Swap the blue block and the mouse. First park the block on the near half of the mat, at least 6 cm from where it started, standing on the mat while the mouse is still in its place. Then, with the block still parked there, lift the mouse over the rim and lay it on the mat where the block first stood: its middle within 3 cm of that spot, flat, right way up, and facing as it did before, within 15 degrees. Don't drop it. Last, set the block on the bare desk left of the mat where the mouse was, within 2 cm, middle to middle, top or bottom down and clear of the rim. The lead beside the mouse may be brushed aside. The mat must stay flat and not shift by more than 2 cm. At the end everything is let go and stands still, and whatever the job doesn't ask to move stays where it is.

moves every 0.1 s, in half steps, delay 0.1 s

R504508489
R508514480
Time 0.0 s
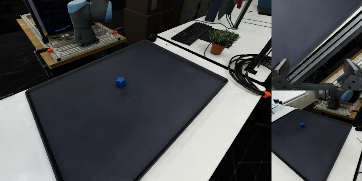C546 R465536420499600499400499502085

R518532455500504500500
R528548435500506500500
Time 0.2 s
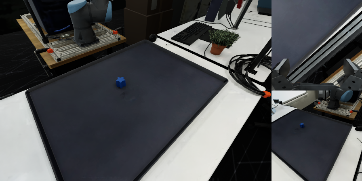C546 R466537419499600499400499502085

R540576402502510499500
R552598376502512499500
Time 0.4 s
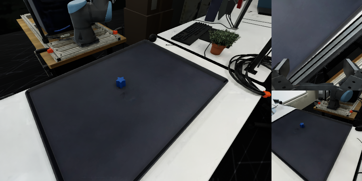C546 R467539415499600498400499503085

R559618359502512499500
R564628347502514499500
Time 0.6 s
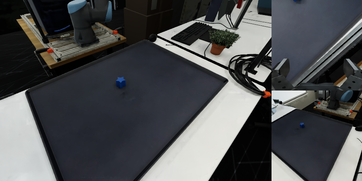C546 R470544408499600499400499505085

R565638344502514499500
R565644344502514499500
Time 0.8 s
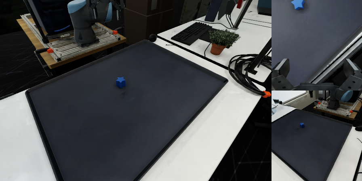C546 R474552398499600499400499508085

R564652351502514499500
R561660358502514499500
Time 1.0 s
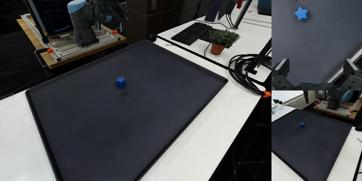C546 R477560389499600499401499511085

R553656377502514499500
R545652397502512499500
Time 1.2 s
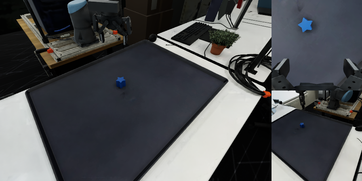C546 R481569380499600500401499514085

R534632425502508499500
R525616447
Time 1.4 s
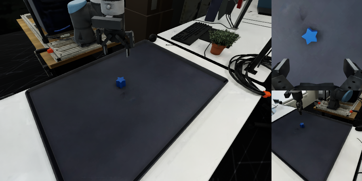C546 R484578373500600500401500517085

R516588470
R510566484
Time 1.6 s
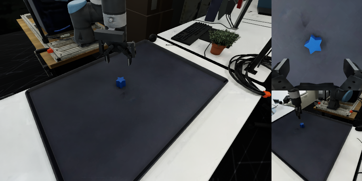C546 R485586369500600500402500518085

R505544493
R504528498
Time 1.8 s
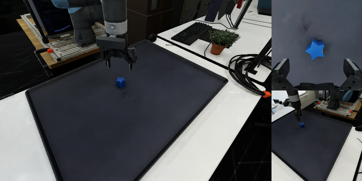C546 R486589367500600500402500518085

R502518504
R501512506
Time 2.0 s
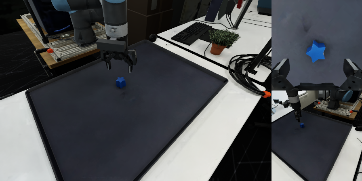C546 R486591367500600500402500519085

R501508506
R501508506
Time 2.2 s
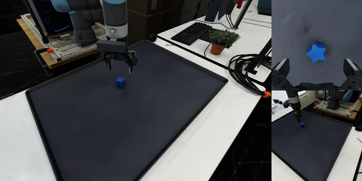C546 R486591367500600500402500519085

R501506506
R501506506
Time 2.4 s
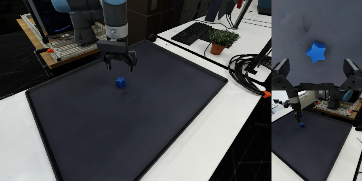C546 R486592367500600500402500518085

R500504504
hold
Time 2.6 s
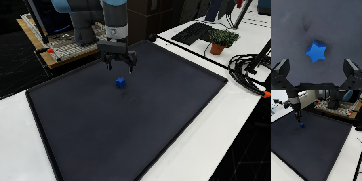C546 R486592367500600500402500518085

hold
hold
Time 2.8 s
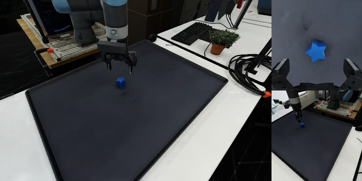C546 R486593368500600501402500518085

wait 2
R500516496497500499483
R503534492497502499483
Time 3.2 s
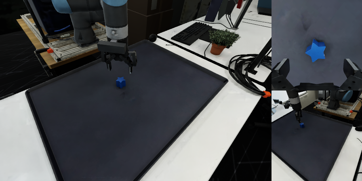C546 R486593368500600501402500518085

R503560492500502500483
R503580492
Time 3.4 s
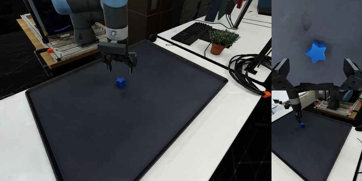C546 R487594367500600500402500519081

R502580495500502500492
R501576497
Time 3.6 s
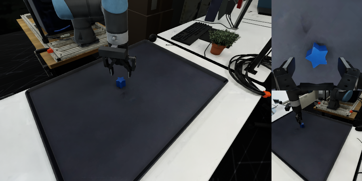C546 R487599367500600500402500519068

R499558498
R500544500
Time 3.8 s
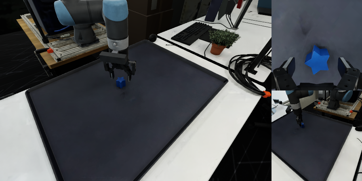C546 R487603367500600500402500519068

R500528500
R500516500
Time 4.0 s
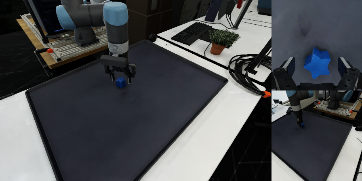C546 R487606367500600500402500519068

R500508500
R500504500
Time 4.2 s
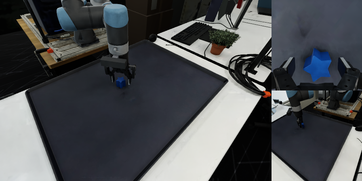C546 R487607367500600500402500520068

hold
hold
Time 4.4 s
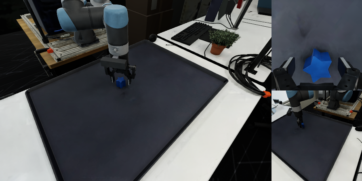C546 R487608367500600500402500520068

hold
hold
R498498501500500500460
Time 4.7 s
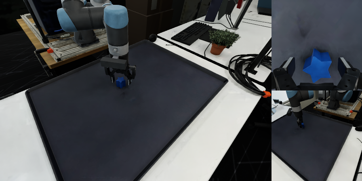C546 R487608367500600500402500520068

R500498500500500500460
R500498500500500500460
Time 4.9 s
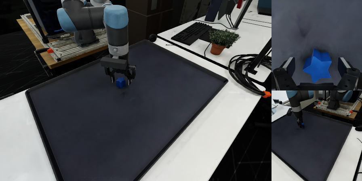C546 R487608367500600500402500520068

hold
R500498500500500500460
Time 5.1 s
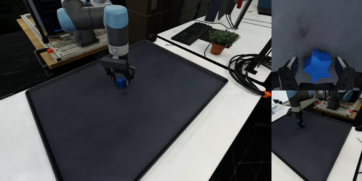C546 R487608367500600500402500520052

R500498500500500500460
R500498500500500500461
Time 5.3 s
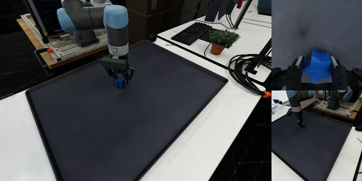C546 R487608367500600500402500520039

R500498500500500500461
R500486500500500500461
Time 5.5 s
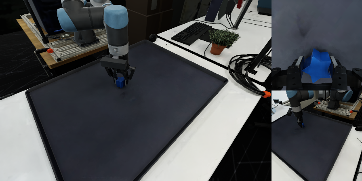C546 R487608367500600500402500520039

R501472502
R508450521
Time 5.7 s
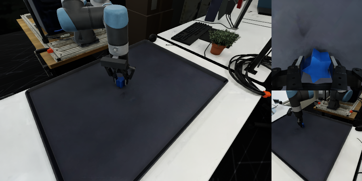C546 R487607367500600500402500520039

R514430538
R530428583
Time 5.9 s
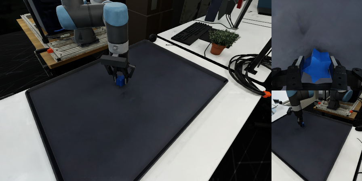C546 R487605368500600501402500520039

R545432625
R556450660500498500490
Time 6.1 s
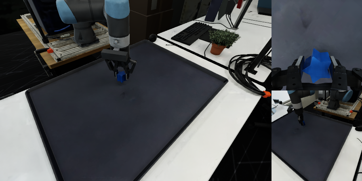C546 R488600371500600500402500520039

R563468683
R565484698
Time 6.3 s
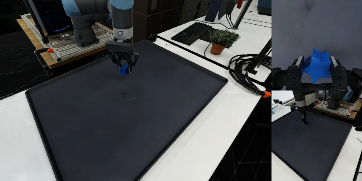C546 R492597380500600500402500519039

R566492704
R567500706
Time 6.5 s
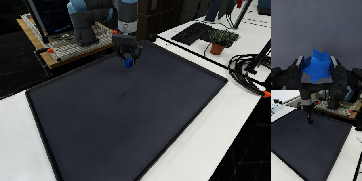C546 R496595392500600500402500519039

R567504706500498500490
R562514690
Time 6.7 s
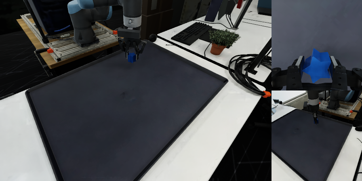C546 R500595404500600500402500519039

R556522675
R546536640
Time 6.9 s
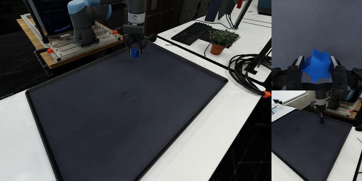C546 R504596416500600500402500518039

R537548614
R525548577
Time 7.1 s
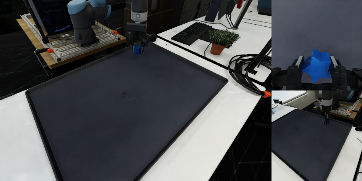C546 R507597426500600500402500518039

R515548548
R507536528
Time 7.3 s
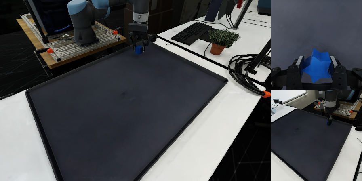C546 R509600431500600500402500518039

R503524514
R502516508
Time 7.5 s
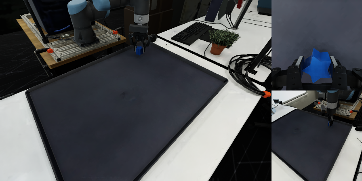C546 R510602433500600500402500518039

R500510504
R499506503
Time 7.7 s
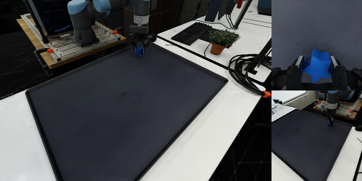C546 R510603433500600500402500518039

R499506503
R499504503
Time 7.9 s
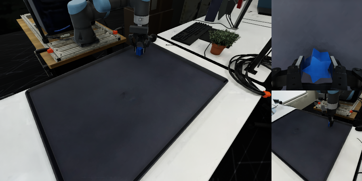C546 R510604433500600500402500518039

hold
hold
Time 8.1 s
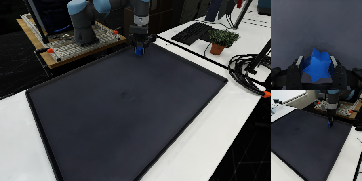C546 R510604433500600500402500518039

hold
hold
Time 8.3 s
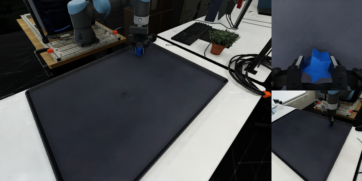C546 R510604434500600500402500518039

hold
R502510499
R501522497
R502524499
R500524500
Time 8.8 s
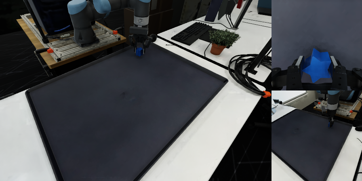C546 R510605434500600500402500518039

R500518500
R500512500
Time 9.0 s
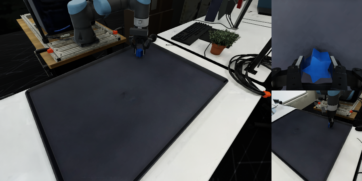C546 R510607434500600500402500518039

R500506500
hold
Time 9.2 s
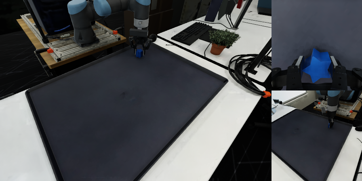C546 R510607434500600500402500518039

hold
hold
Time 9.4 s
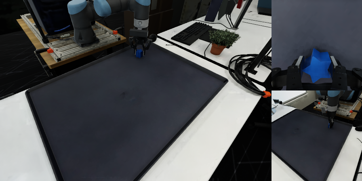C546 R510608434500600500402500518039

R500500500500500500540
R500500500500500500540
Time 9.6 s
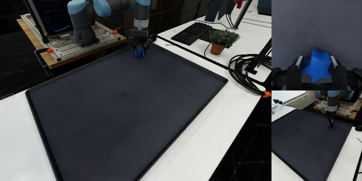C546 R510608434500600500402500518039

R500500500500500500540
R500500500500500500540
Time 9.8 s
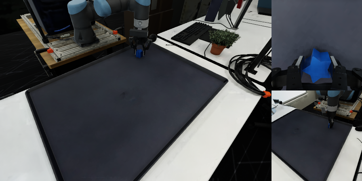C546 R510608434500600500402500518040

R500500500500500500540
R500500500500500500530
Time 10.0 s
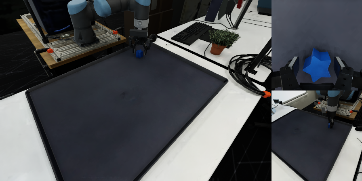C546 R510608434500600500402500518062

R500500500500500500515
R500500500500500500506
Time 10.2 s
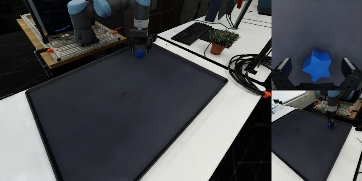C546 R510608434500600500402500518079

R500500500500500500505
hold
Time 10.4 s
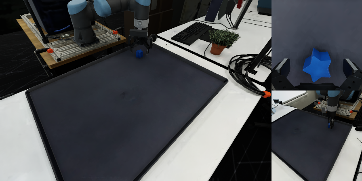C546 R510608434500600500402500518084

hold
hold
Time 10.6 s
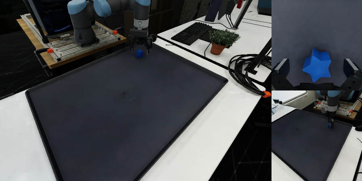C546 R510608434500600500402500518085

R500486500
R501474502
R504444513
R512420523
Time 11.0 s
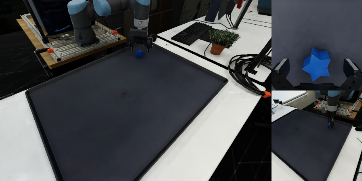C546 R509607434500600501402500518085

R530404563
R546398600
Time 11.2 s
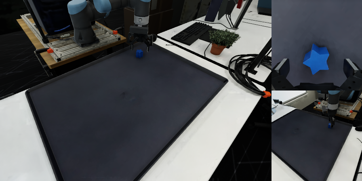C546 R510603435499600501402499518085

R560418638
R572438665
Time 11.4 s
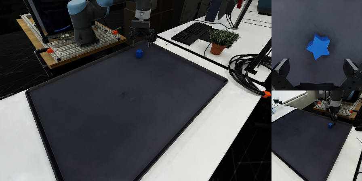C546 R512597441499600501402499518085

R578460682
R581476692
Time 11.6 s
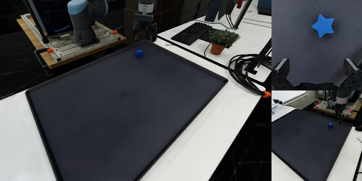C546 R516593450499600501402499518085

R582486696
R583492698
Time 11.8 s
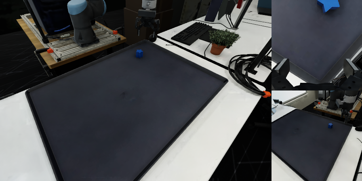C546 R521592462499600501402499518085

R576496683
R571500668
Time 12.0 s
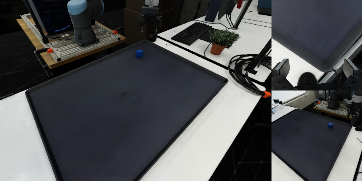C546 R526592473500600500402499518085

R558506639
R548510614
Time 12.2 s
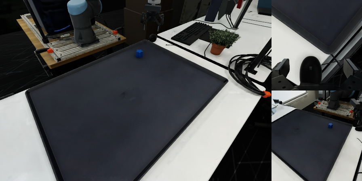C546 R530592484500600500402500518085

R537512582
R526514556
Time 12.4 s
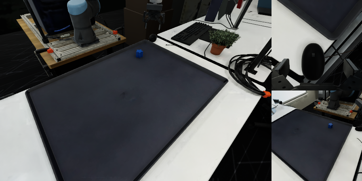C546 R533593491499600500402499518085

R519510533
R512506519
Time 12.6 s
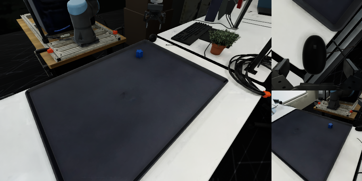C546 R534594495499600500402499518085

R509502509
R506498504
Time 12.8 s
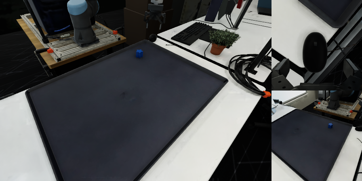C546 R535594497499600500402499518085

R507498501
R506496499
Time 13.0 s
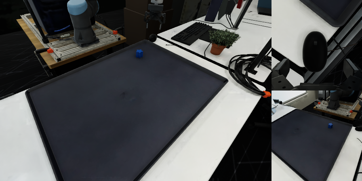C546 R535594497499600500402499518085

R506496499
R504496500
hold
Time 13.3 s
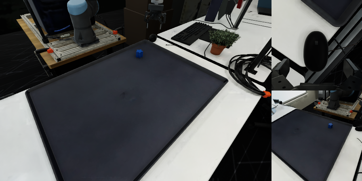C546 R536594497500600500402500518085

hold
hold
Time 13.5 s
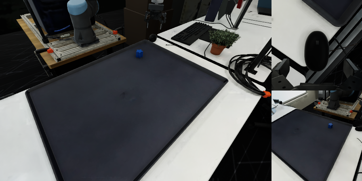C546 R536594497500600500402500518085

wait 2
R499522503
R500542504500502500500
R500570504500504500500
R498592505500506500500
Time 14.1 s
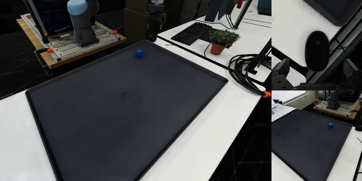C546 R536596497500600500402500518085

R498592505
R496586504
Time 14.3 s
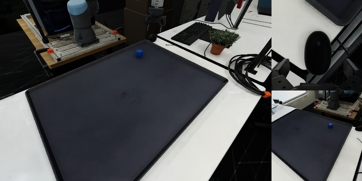C546 R537600497500600500402500519085

R495566503
R495550503
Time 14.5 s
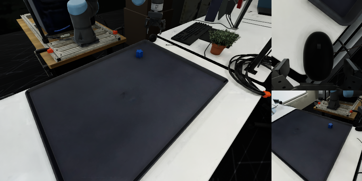C546 R537606498500600500402500520085

R496532500
R496520500
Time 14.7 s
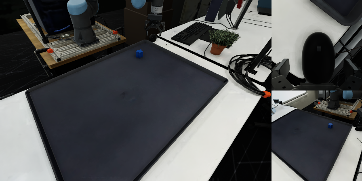C546 R537609498500600500402500521085

R496512500
R496508500
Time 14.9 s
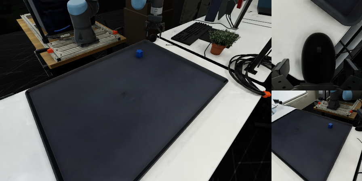C546 R537610498500600500402500521085

R496506500
R496506500
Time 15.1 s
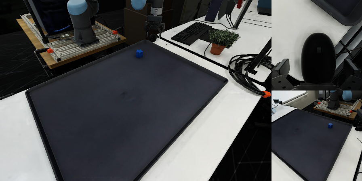C546 R537610498500600500402500521085

R496504500
hold
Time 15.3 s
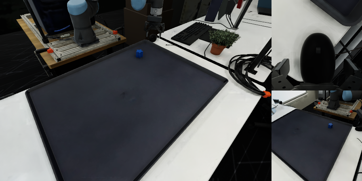C546 R536611498500600500402500521085

hold
hold
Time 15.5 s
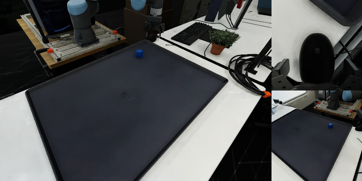C546 R536611498500600500402500521085

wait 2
R502498499500500500460
R502498499500500500460
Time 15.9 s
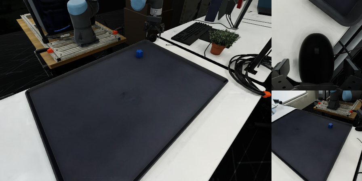C546 R536611498500600500402500521085

R502498499500500500460
hold
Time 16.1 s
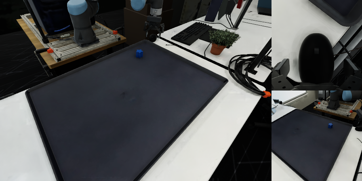C546 R536611498500600500402500521080

R502498499500500500460
R502498499500500500460
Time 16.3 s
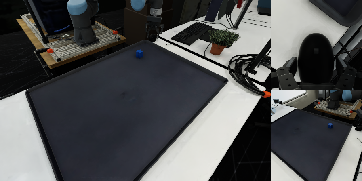C546 R536611498500600500402500521058

R502498499500500500460
R502498499500500500460
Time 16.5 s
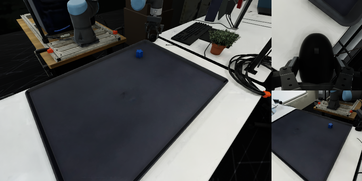C546 R536611498500600500402500521056

R502498499499500498460
hold
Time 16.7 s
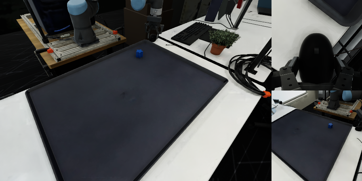C546 R536611498500600500402500521056

hold
hold
R500486500
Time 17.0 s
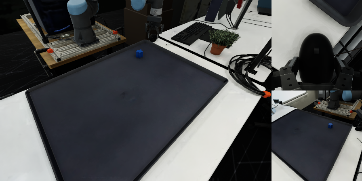C546 R536611498500600500402500521056

R497472499
R493440490
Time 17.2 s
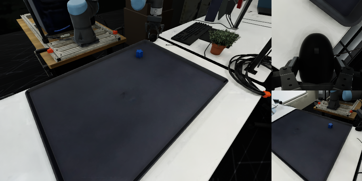C546 R536610498501600500402501521056

R490412480
R475392437
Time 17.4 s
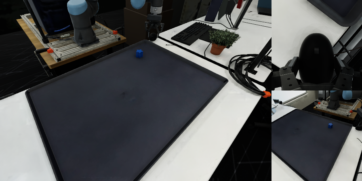C546 R536608497500600500402500521056

R461382394
R443406350
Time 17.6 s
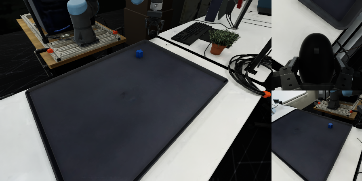C546 R535601495500600500402500521056

R429432318
R419460299
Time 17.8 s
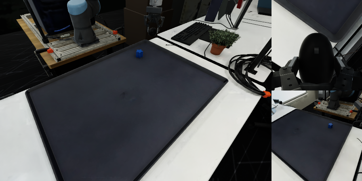C546 R532595486501600500402501521056

R415480290
R412492285
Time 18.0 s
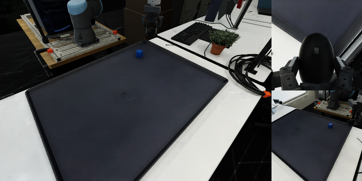C546 R528591474501600500402501521056

R411498283
R409502282
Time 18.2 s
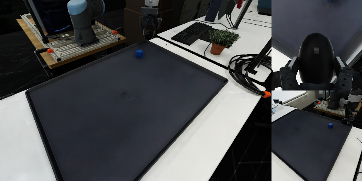C546 R523591461501600499402501521056

R409502282
R409504282
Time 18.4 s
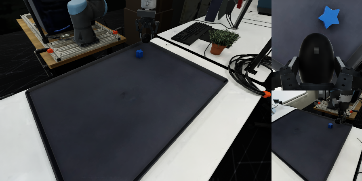C546 R518591447501600499402501521056

R409504282
R410504281
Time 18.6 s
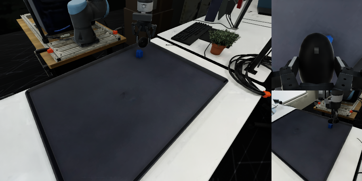C546 R513591434501600499402501521056

R412502280
R412502280
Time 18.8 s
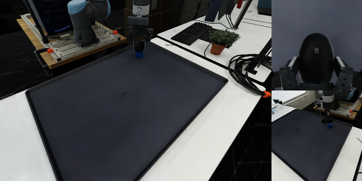C546 R507591421501600499402501521056

R411502278
R411508278
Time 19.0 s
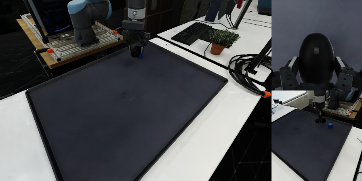C546 R502591408501600499402501521056

R413514277
R422536300
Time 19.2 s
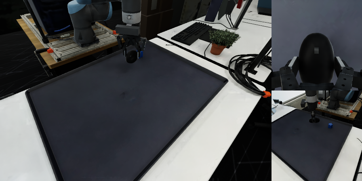C546 R497591394501600499402501521056

R429556323
R447576368
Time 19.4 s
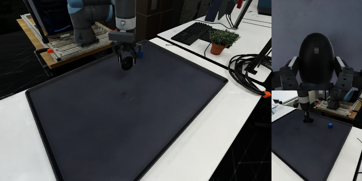C546 R492592382500600500402501521056

R461588403
R477580440
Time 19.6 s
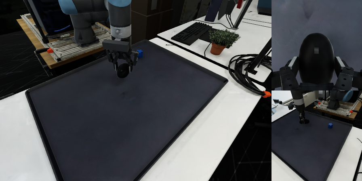C546 R489596373500600500402500521056

R487568464
R493548481
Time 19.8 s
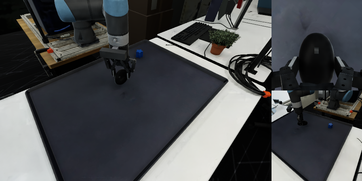C546 R487601369500600500402500521056

R497530490
R500518496
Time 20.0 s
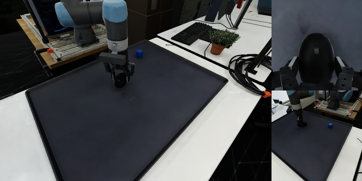C546 R486604367500600500402501521056

R499512498
R500508500
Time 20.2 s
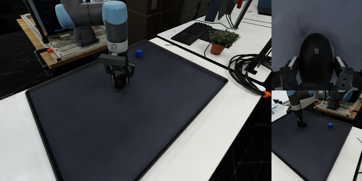C546 R486605367500600500402501521056

R500506500
R500504500
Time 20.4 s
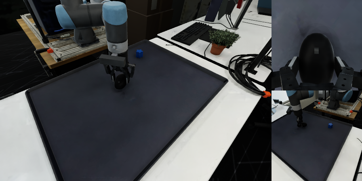C546 R486605367500600500402501521056

R500504500
hold
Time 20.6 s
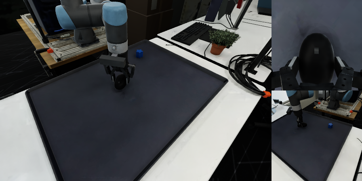C546 R486606367500600500402500521056

hold
hold
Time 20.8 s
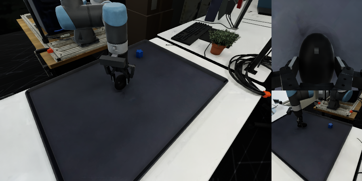C546 R486606367500600500402500521056

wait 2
R500508500
R500520500
R500524500
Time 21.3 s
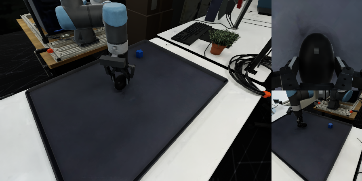C546 R486606367501600500402501521056

R499526503
R499520503
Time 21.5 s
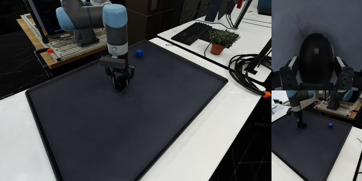C546 R487608366501600500402501521056

R498514505
R498510505
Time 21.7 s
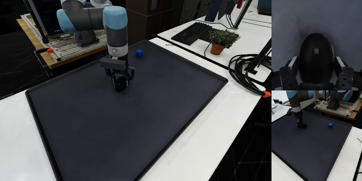C546 R487609366501600500402501521056

R498506505
R498506505
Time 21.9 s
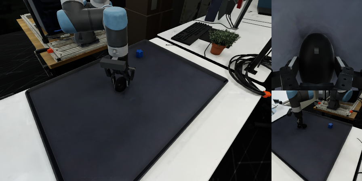C546 R487609366501600500402501521056

R498504505
R498504505
R500504504
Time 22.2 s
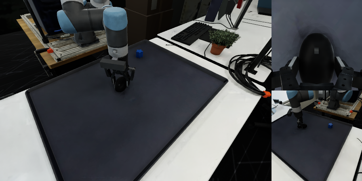C546 R487609366501600500402501521056

hold
hold
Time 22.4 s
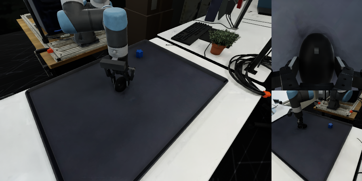C546 R486610367501600500402501521056

hold
hold
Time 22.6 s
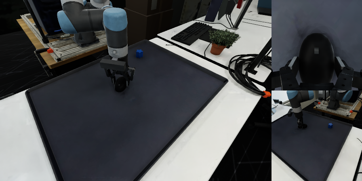C546 R486610367501600500402500521056

R500498500500500500530
R500498500500500500530
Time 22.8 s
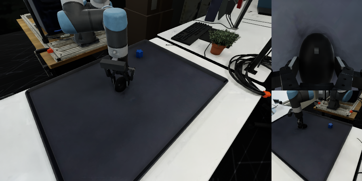C546 R486610367501600500402500521056

R500498500500500500530
R500498500500500500530
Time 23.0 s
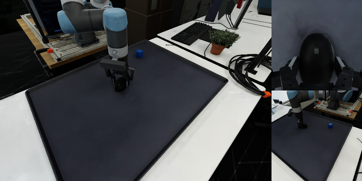C546 R486610367500600500402500521056

R500498500500500500528
R500498500500500500513
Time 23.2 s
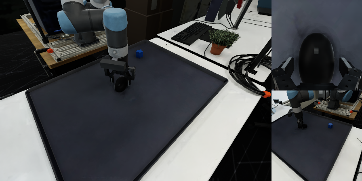C546 R486610367500600500402500521078

hold
hold
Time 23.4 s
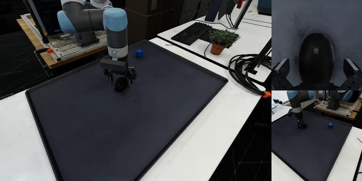C546 R486610367500600500402500521085

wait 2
R502484499
R502472499
R505442511
R508418521
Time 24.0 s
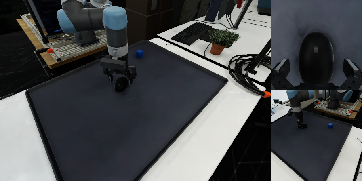C546 R486608367500600500402500521084

R523402564
R538394602
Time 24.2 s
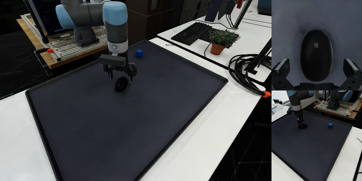C546 R487604368500600500402500521084

R552414644500498500500
R561440675
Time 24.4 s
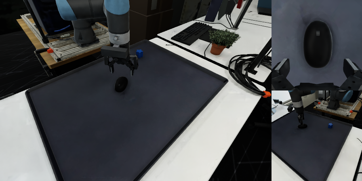C546 R489598373501600500402500521084

R566464695
R569482705501496502500
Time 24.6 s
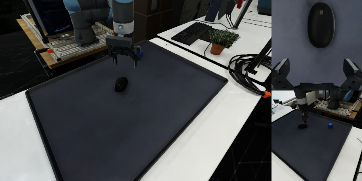C546 R493593383501600500402501520084

R569494709
R570500711
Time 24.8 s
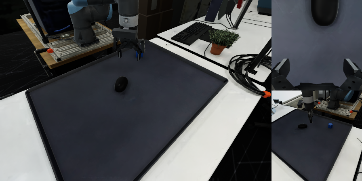C546 R497591395500600500402500520084

R563502697500496500500
R557504682
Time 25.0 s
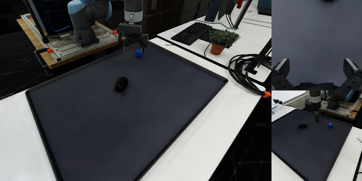C546 R501591408500600500402500519084

R548506650
R539506623
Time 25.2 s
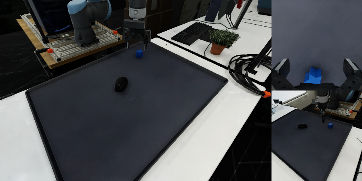C546 R505591419500600500402500518084

R530508590
R520508566
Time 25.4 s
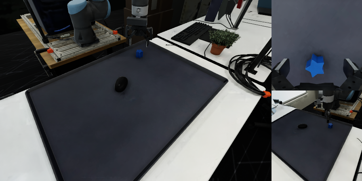C546 R508592427500600500402500518084

R512508541
R506506526
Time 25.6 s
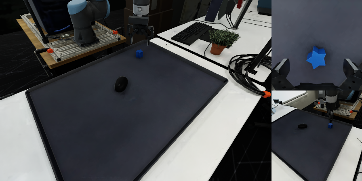C546 R509592431500600500402500518084

R504504513
R502502508
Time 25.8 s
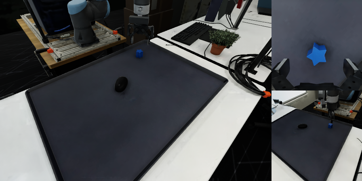C546 R510592433500600500402500518084

R500502504
hold
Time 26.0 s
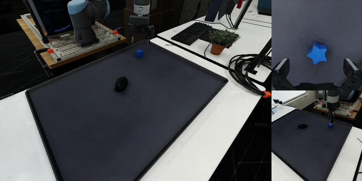C546 R510592433500600500402500518084

hold
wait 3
R502518499500498500483
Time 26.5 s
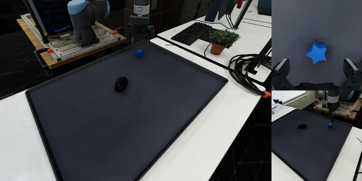C546 R510592434500600500402500518084

R502538499500498500483
R502564499500496500483
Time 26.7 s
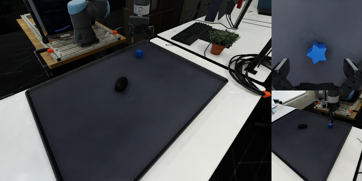C546 R510593434500600500402500518084

R500584500
R500584500501496502492
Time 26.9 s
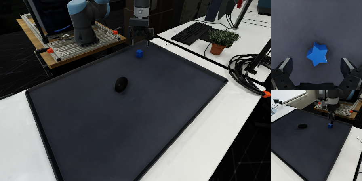C546 R510596433501600500401501517072

R500578500
R498560501
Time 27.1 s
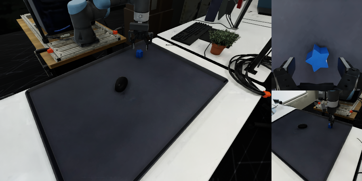C546 R510601433500600500401500516068

R498544501
R498528501
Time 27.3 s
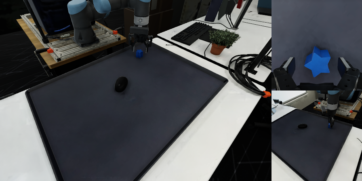C546 R510605433500600500401500516068

R497518499
R499510498
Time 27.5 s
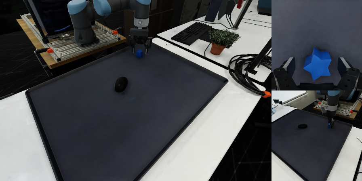C546 R510607434500600500401500516068

R499506498
R499504498
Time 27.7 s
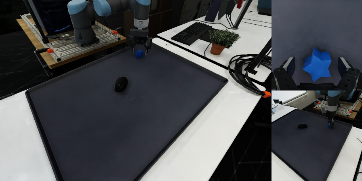C546 R510607434500600500401500516068

hold
hold
hold
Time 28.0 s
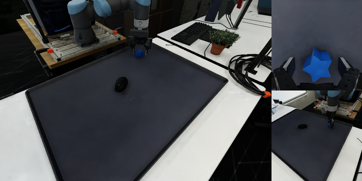C546 R510608434500600500401500516068

hold
hold
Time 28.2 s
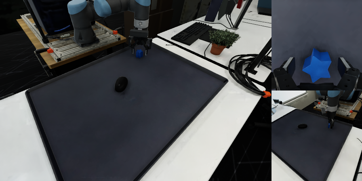C546 R510608434500600500401500516068

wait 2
R502498499499500498460
R502498499499500498460
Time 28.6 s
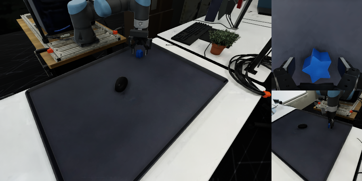C546 R510608434500600500401499516068

R502498499499500498460
hold
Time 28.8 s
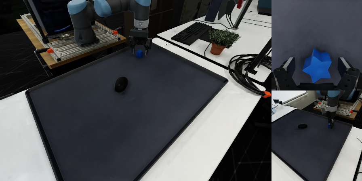C546 R510608433500600500401500515063

R498500501500500500460
R498500501500500500460
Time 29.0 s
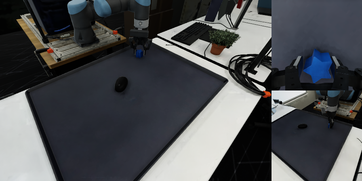C546 R510608433500600500401500515041

R496500502500500500461
R498500501500500500461
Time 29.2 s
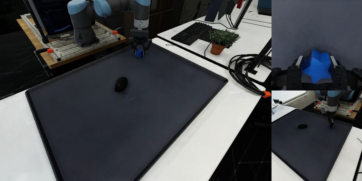C546 R510608433500600500401500515039

R498500501500500500461
hold
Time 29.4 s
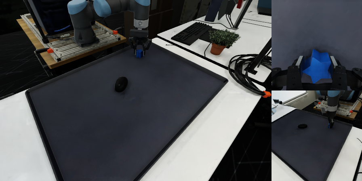C546 R510608433500600500401500515039

R501488502
R502474504
R509446518
R515422530
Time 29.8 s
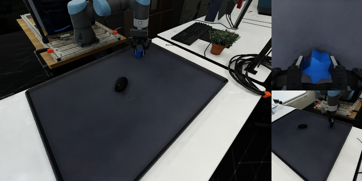C546 R510607434500600500401500516039

R537414573
R555412614
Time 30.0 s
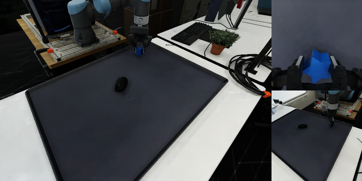C546 R510603435500600500401500516039

R573432651
R584452677
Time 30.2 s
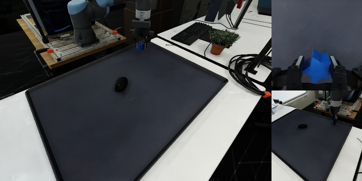C546 R513598441500600500401500516039

R590470692
R593482699
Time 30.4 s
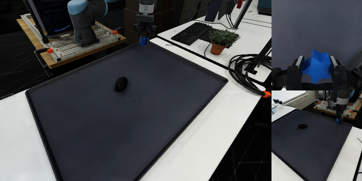C546 R518594451500600500401500516039

R592494702
R593504704
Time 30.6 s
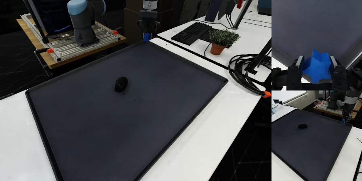C546 R523593463500600500401500516039

R585522688
R577538672
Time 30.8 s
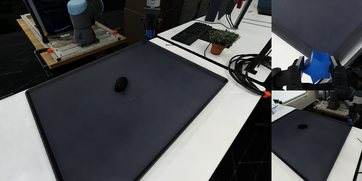C546 R529593475500600500401500516039

R560556633
R546568600
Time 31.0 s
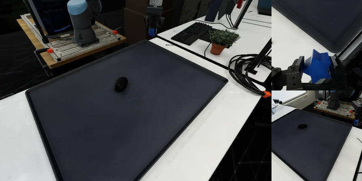C546 R533595485500600500401500516039

R532564564
R520558539
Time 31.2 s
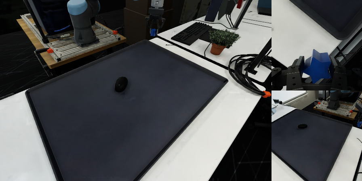C546 R536599492500600500401500516039

R513540522
R509526513
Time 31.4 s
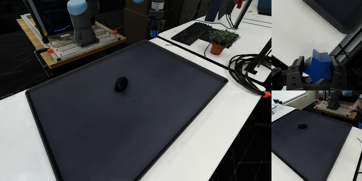C546 R537603495500600500401500516039

R505514506
R504508504
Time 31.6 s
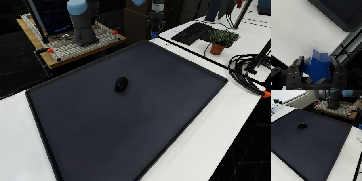C546 R538604495500600500401500516039

R502504504
R502504504
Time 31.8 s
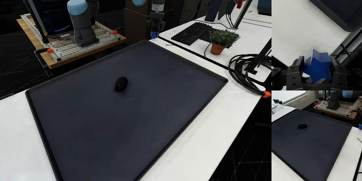C546 R538605496500600500401500516039

hold
hold
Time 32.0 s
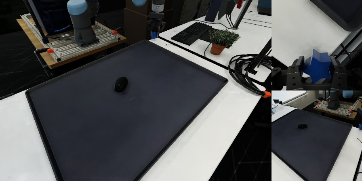C546 R538605496500600500401500516039

hold
hold
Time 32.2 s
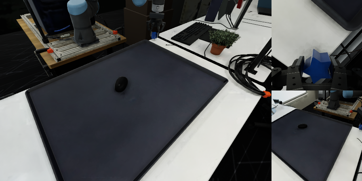C546 R538605496500600500401500515039

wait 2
R499510498
R499520498
R499524498
R497526499
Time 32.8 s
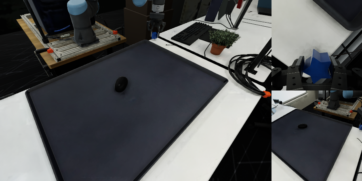C546 R539606496500600500401500515039

R497520499
R496514500
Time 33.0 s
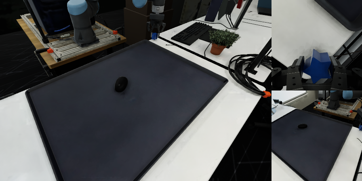C546 R539607496501600500401501515039

R496510500
R496508500
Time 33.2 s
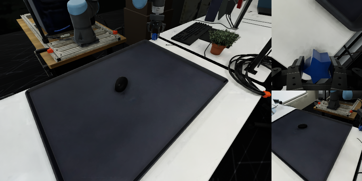C546 R539608496501600500401501515039

R495506498
R495506498
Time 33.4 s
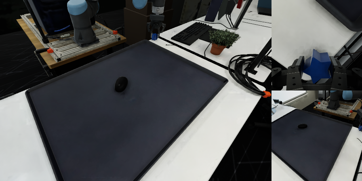C546 R539608496501600500401501515039

R496504500
hold
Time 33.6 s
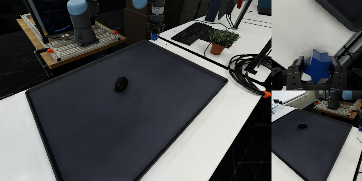C546 R539609496500600500401500515039

hold
hold
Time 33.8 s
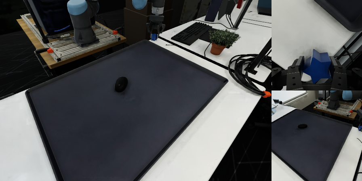C546 R538609496500600500401500515039

hold
R500498500500500500529
R500498500500500500529
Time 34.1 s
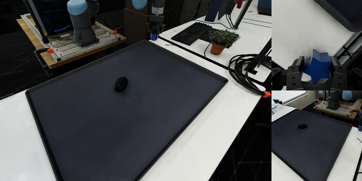C546 R538609496500600500401500515039

R500498500500500500529
R500498500500500500529
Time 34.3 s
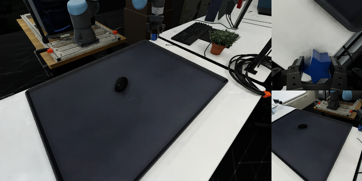C546 R538609496500600500401500515039

R500486500500500500528
R502474499500500500514
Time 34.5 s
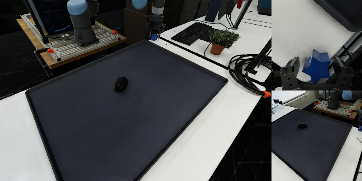C546 R538609496500600500401500515061

R502444499
R504418498
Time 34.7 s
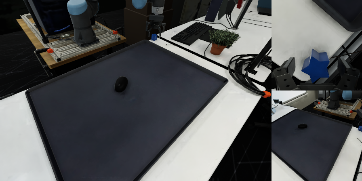C546 R538608496500600500401500515067

R504386498
R504362500
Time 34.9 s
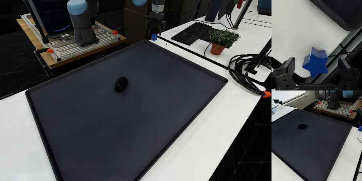C546 R538604496499600500401499516068

R504356500
R504356500
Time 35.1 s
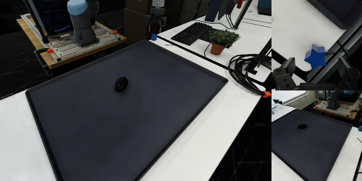C546 R538597496499600500401499516068

R504376500
R504396500
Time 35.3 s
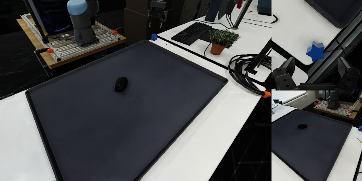C546 R538588496499600500401499516068

R504424500
R504444500
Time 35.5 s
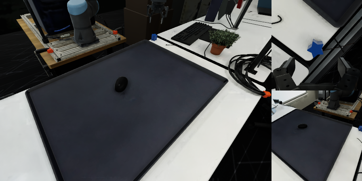C546 R538582496499600500401499516068

R504464500
R504476500
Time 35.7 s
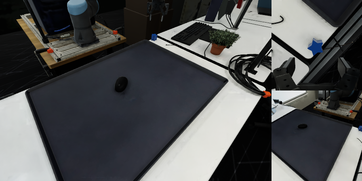C546 R538579496499600500401499516068

R506486499
R506490499
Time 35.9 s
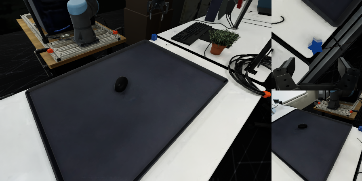C546 R537578496499600500401499516068

R506492499
R504492500
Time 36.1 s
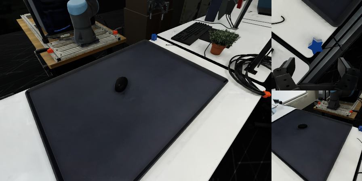C546 R538577496499600500401499516068

R504494500
hold
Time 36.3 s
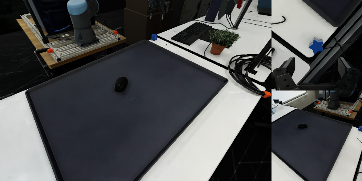C546 R538577496500600500401500516068

hold
hold
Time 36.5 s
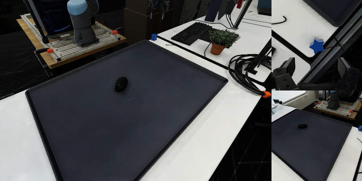C546 R538576496500600500401500516068

hold
hold
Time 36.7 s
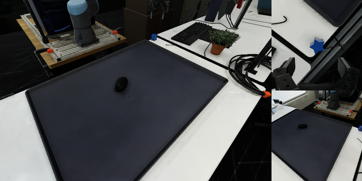C546 R538576496500600500401500516068

hold
hold
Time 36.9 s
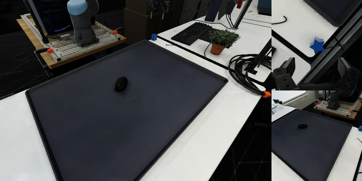C546 R538576496500600500401500516068

hold
hold
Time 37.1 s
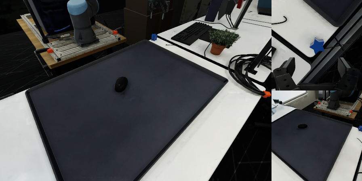C546 R538576496500600500401500516068

hold
hold
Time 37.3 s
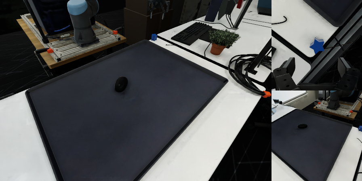C546 R538576496500600500401500516068

hold
hold
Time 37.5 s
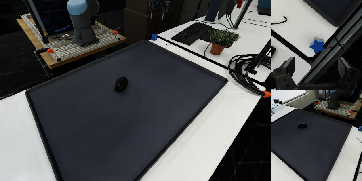C546 R538576496500600500401500516068

hold
hold
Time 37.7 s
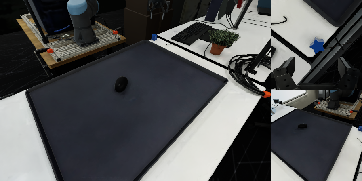C546 R538576496500600500401500516068

done
